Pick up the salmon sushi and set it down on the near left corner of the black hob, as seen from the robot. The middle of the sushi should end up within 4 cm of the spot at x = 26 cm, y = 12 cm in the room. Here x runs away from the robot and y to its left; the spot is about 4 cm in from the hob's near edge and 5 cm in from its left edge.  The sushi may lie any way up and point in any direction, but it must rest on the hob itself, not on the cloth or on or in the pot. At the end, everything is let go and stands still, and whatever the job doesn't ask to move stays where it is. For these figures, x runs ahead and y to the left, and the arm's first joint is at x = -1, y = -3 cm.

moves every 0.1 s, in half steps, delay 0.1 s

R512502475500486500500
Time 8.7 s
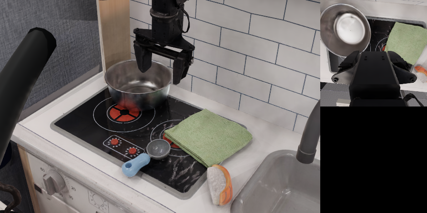C536 R500586394498600505415496552052

R523506449498472498500
R535510433496476499500
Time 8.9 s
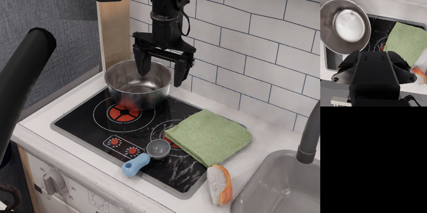C536 R502588388498600503408497539052

R540502430498480498500
R537504434498482498500
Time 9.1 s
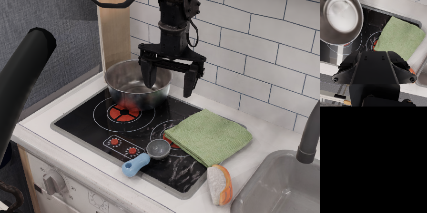C536 R504589383498600502405497532052

R537504434500484498500
R538506430498482498500
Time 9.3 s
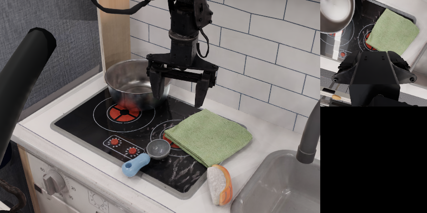C536 R508589376498600502403497523052

R536506432498484498500
R535512433498484498500
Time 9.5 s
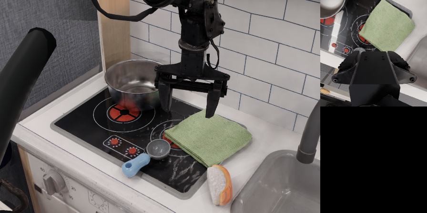C536 R511590371498600502402498517052

R533516433498482498500
R531516437498484498500
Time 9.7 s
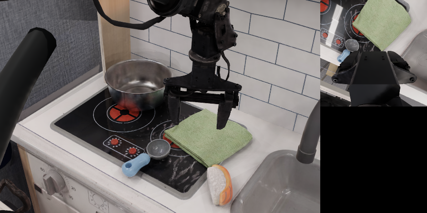C536 R513591365498600502400498509052

R521510458498492498500
R516514467498494498500
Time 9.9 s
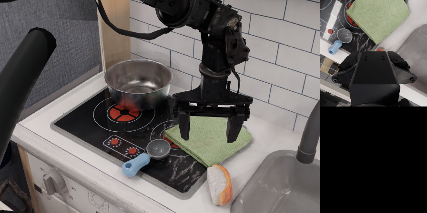C536 R516593361498600502400498506052

R513520471498488498500
R511522472496492501500
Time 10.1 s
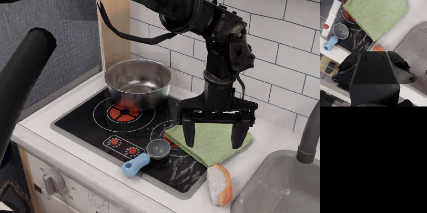C536 R517594359500600502400500501052

R510520476496494501500
R508518478498494500500
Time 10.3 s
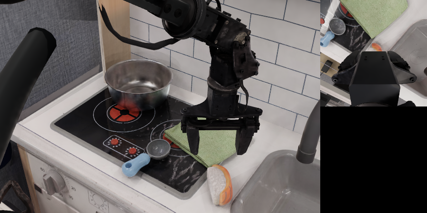C536 R518595357501600503400501498052

R507516481498494500500
R505516481496496503500
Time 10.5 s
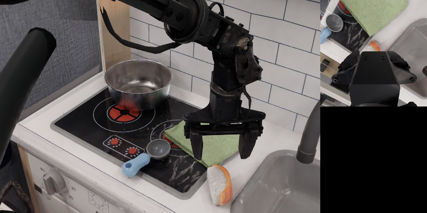C536 R519595356501600503400502497052

R503516483496496503500
R505514485496494501500
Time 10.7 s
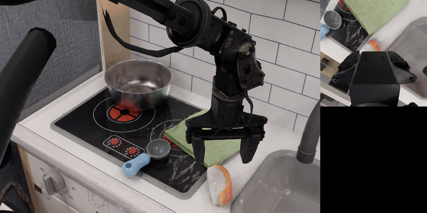C536 R520597355501600503400501495052

R503512485
R502510489
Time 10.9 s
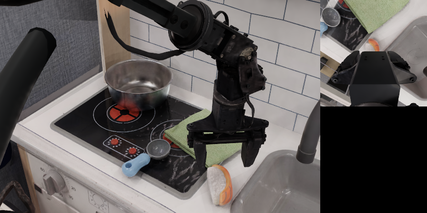C536 R520597354501600502400501494052

R500508490
R501506492
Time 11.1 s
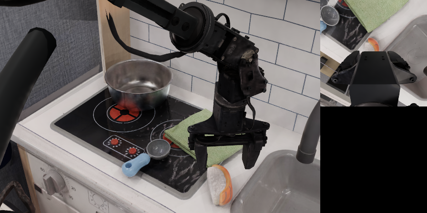C536 R520597354501600502400501494052

R499506494
R499506494
R501504494
R499504494
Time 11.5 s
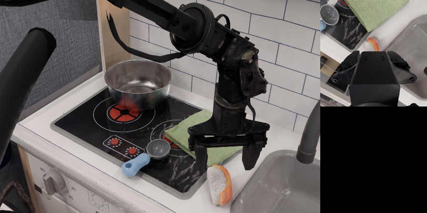C536 R520598354501600501400501494052

R499502496
hold
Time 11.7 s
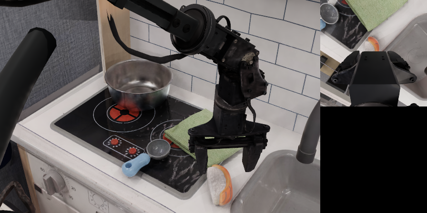C536 R520598354501600501400501494052

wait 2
R498516500
R498528500
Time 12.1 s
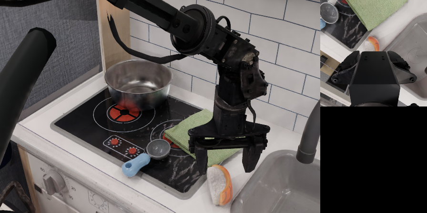C536 R520599354501600501400501494052

R498530500
R498524500
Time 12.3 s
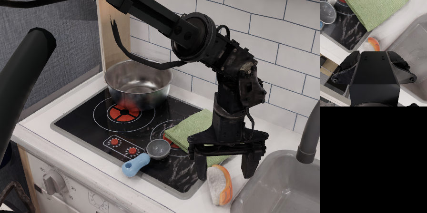C536 R520602353501600501400501494052

R498520502
R496518501
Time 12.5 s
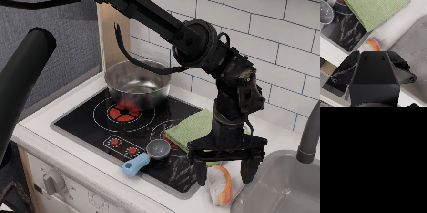C536 R520605353501600501400501494052

R498516502
R499514504
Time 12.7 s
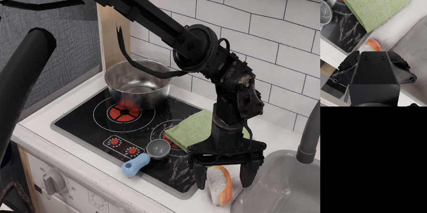C536 R520606353501600501400501494052

R496516503
R496510503
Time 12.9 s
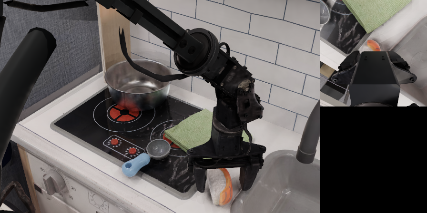C536 R520607353501600501400501494052

R496504503
hold
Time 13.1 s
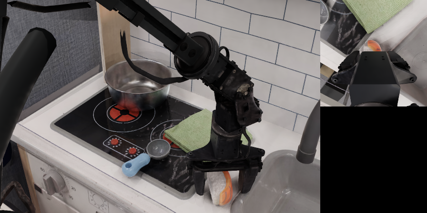C536 R520608353500600501400500494052

hold
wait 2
R500500502500500500460
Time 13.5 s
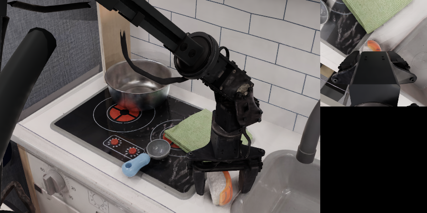C536 R520608353501600501400501494045

R500500500500500500460
R500500500502500500462
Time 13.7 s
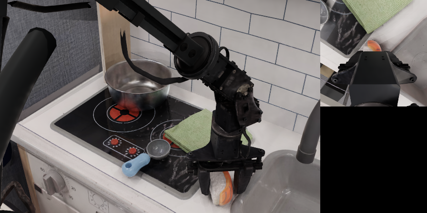C536 R520608353501600501400501494031

R500500500500500500470
R500500500500500500470
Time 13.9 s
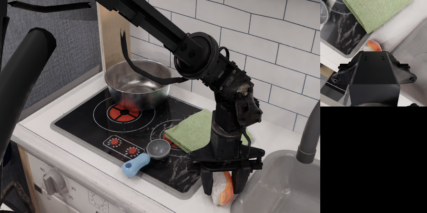C536 R520608353501600501400501494031

R498500500500500500470
R500478500
R500456502
R488432510
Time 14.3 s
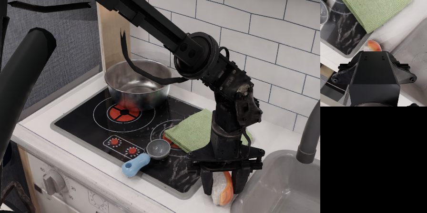C536 R518605352498600499400498494031

R476416523
R484442521
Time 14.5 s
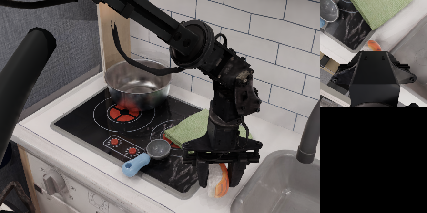C536 R516599353498600499400498496031

R497474515503496495490
R501492504
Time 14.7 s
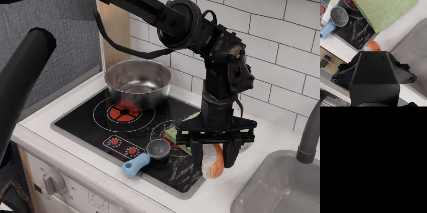C536 R516597355499600500400499494031

R501492504
R501492504
R501494504
R500494502
R500496502
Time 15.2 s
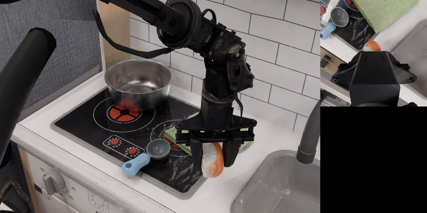C536 R516596355499600500400499494031

hold
hold
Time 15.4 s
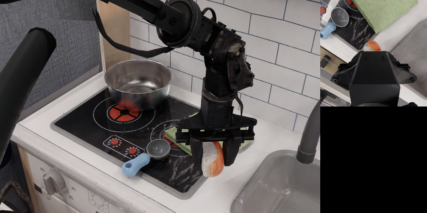C536 R516596355500600500400500494031

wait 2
R477500516500510500490
R453500535500520500490
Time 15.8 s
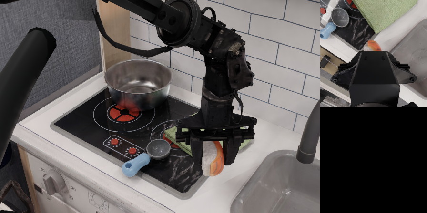C536 R515596356500600501400500499031

R442498547500516500490
R433504545500512500490
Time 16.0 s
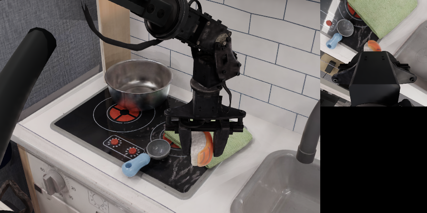C536 R508595362500600500400500509031

R435504544500510500490
R435502544500510500490
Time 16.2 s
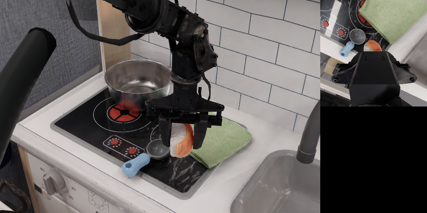C536 R503595365499600500401499513031

R437502546500510500490
R437502546502510500490
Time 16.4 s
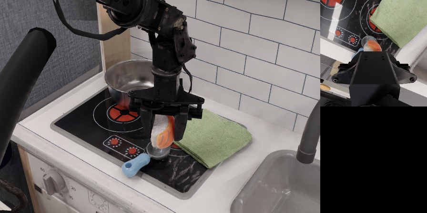C536 R496595371499600499402499520031

R437504544500510500490
R437504546500510498490
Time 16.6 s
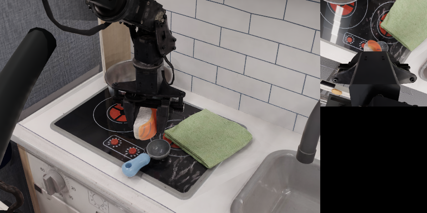C536 R489595375499600499404499527031

R435504546500510500490
R437504546502508500490
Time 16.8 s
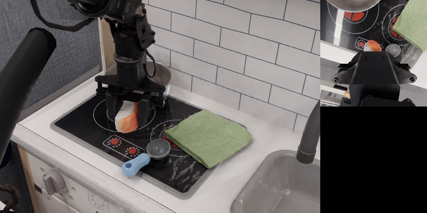C536 R485594378499600500405499531031

R439504546502510498490
R437506546500510498490
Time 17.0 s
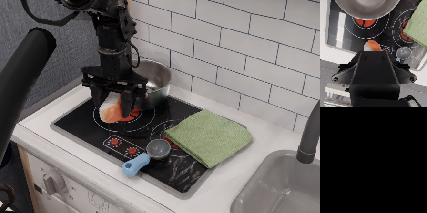C536 R479594382499600501407499536031

R446522540500510498490
R457536532500508500490
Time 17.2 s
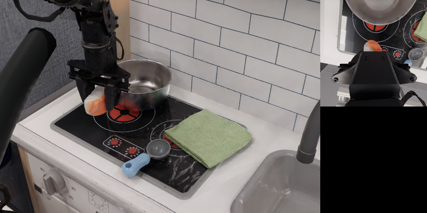C536 R472596387500600501409499542031

R468538524498506500490
R475530521500506500490
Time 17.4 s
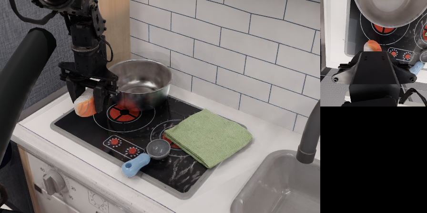C536 R469599389499600500411499545031

R481522516
R491524508500504498490
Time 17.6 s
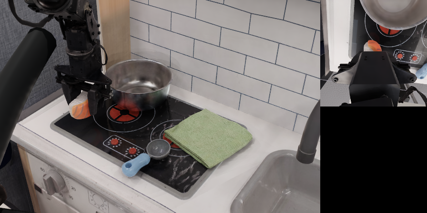C536 R468601390499600500411499545031

R497524505500508498490
R499522504500506500490
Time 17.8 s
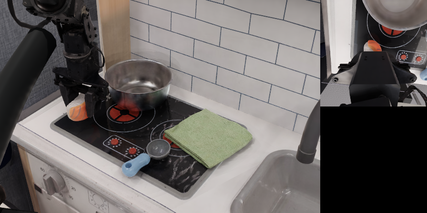C536 R467603391500600500413500549031

R500522502500504500490
R502522500500506500490
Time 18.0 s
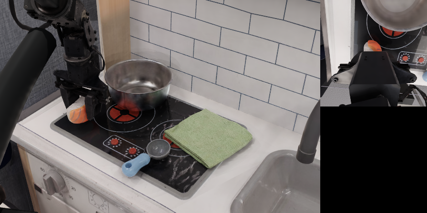C536 R468604391500600501414499550031

R500522498500506500490
R500522500500506500490
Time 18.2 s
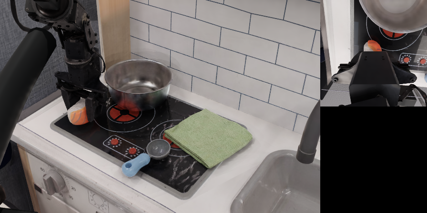C536 R468605392500600502414499552031

R500516498
R499512496
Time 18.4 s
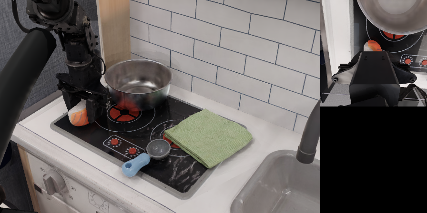C536 R468606392500600502415499553031

R499508496
R499508496
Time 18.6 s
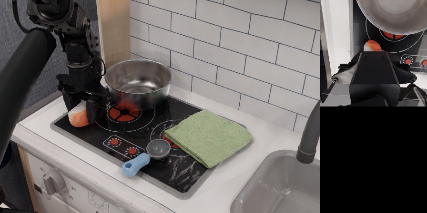C536 R468606392500600502415499553031

R499508496
R499508496
R500506498
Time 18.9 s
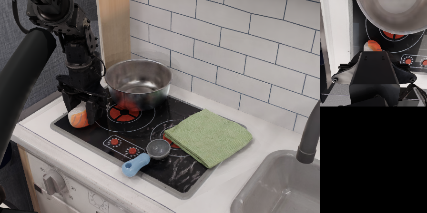C536 R468607392500600501415499553031

R500504498
hold
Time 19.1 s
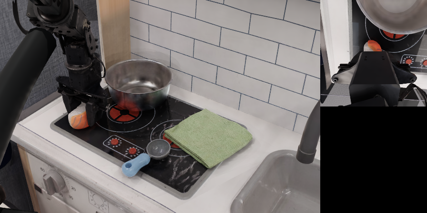C536 R468607392500600501415499553032

hold
R500500500500502500522
R500500500500502500522
R500502498498500500518
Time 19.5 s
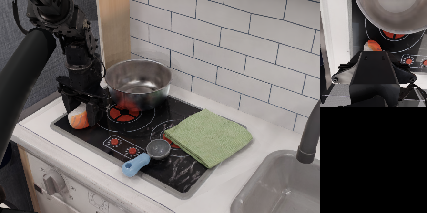C536 R468607392500600501416499554049

hold
hold
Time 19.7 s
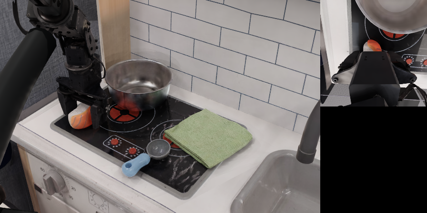C536 R468607392500600501416499554052

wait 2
R500468500
R502438502
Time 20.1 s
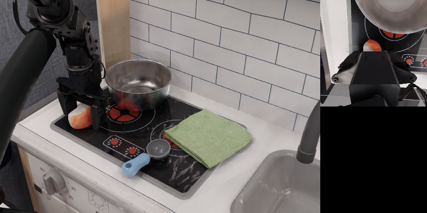C536 R467607391499600499416500554052

R498408498
R496380499506500499500
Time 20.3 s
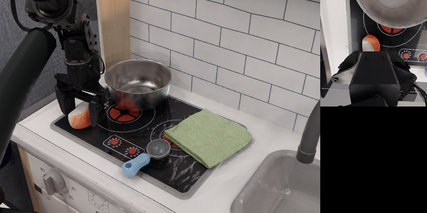C536 R467596390499600497415501553052

R496420501508500499500
R499468504508500497500
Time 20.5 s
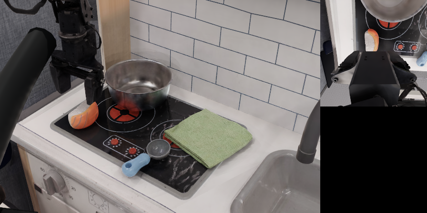C536 R467589390499600500416499553052

R501490504
R500496502
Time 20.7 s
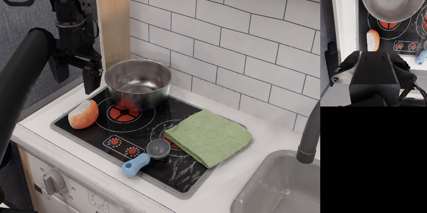C536 R466589390500600501416499554052

hold
R500496502
R502496502
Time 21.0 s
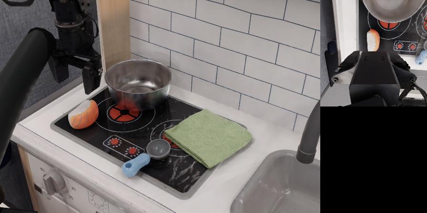C536 R466589390500600501416500554052

hold
hold
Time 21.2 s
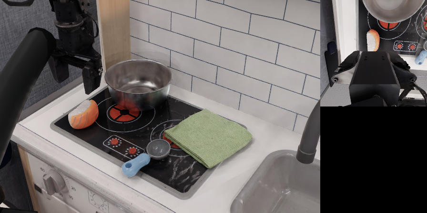C536 R467589390500600501415500553052

hold
hold
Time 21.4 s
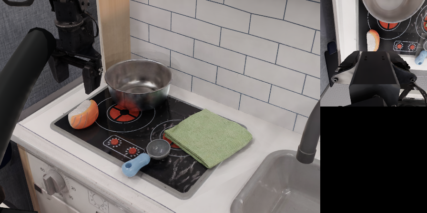C536 R467589390500600501415500553052

hold
hold
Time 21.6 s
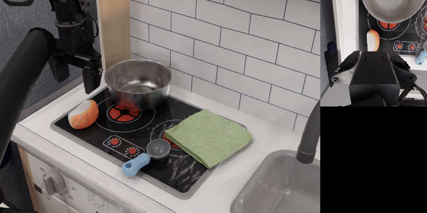C536 R467589390500600501415500553052

hold
hold
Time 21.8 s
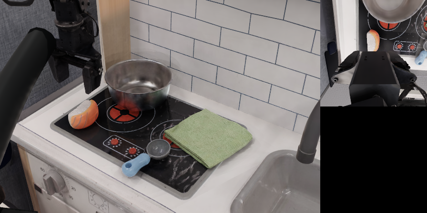C536 R467589390500600501415500553052

hold
hold
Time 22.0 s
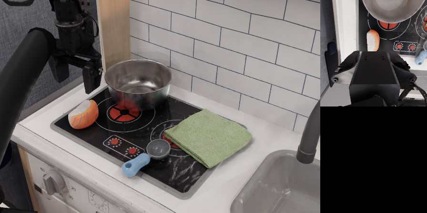C536 R467589390500600501415500553052

hold
hold
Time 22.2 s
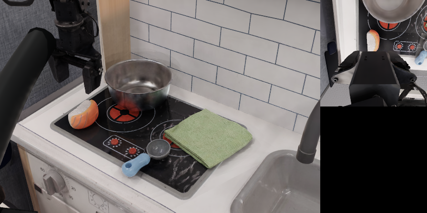C536 R467589390500600501415500553052

done
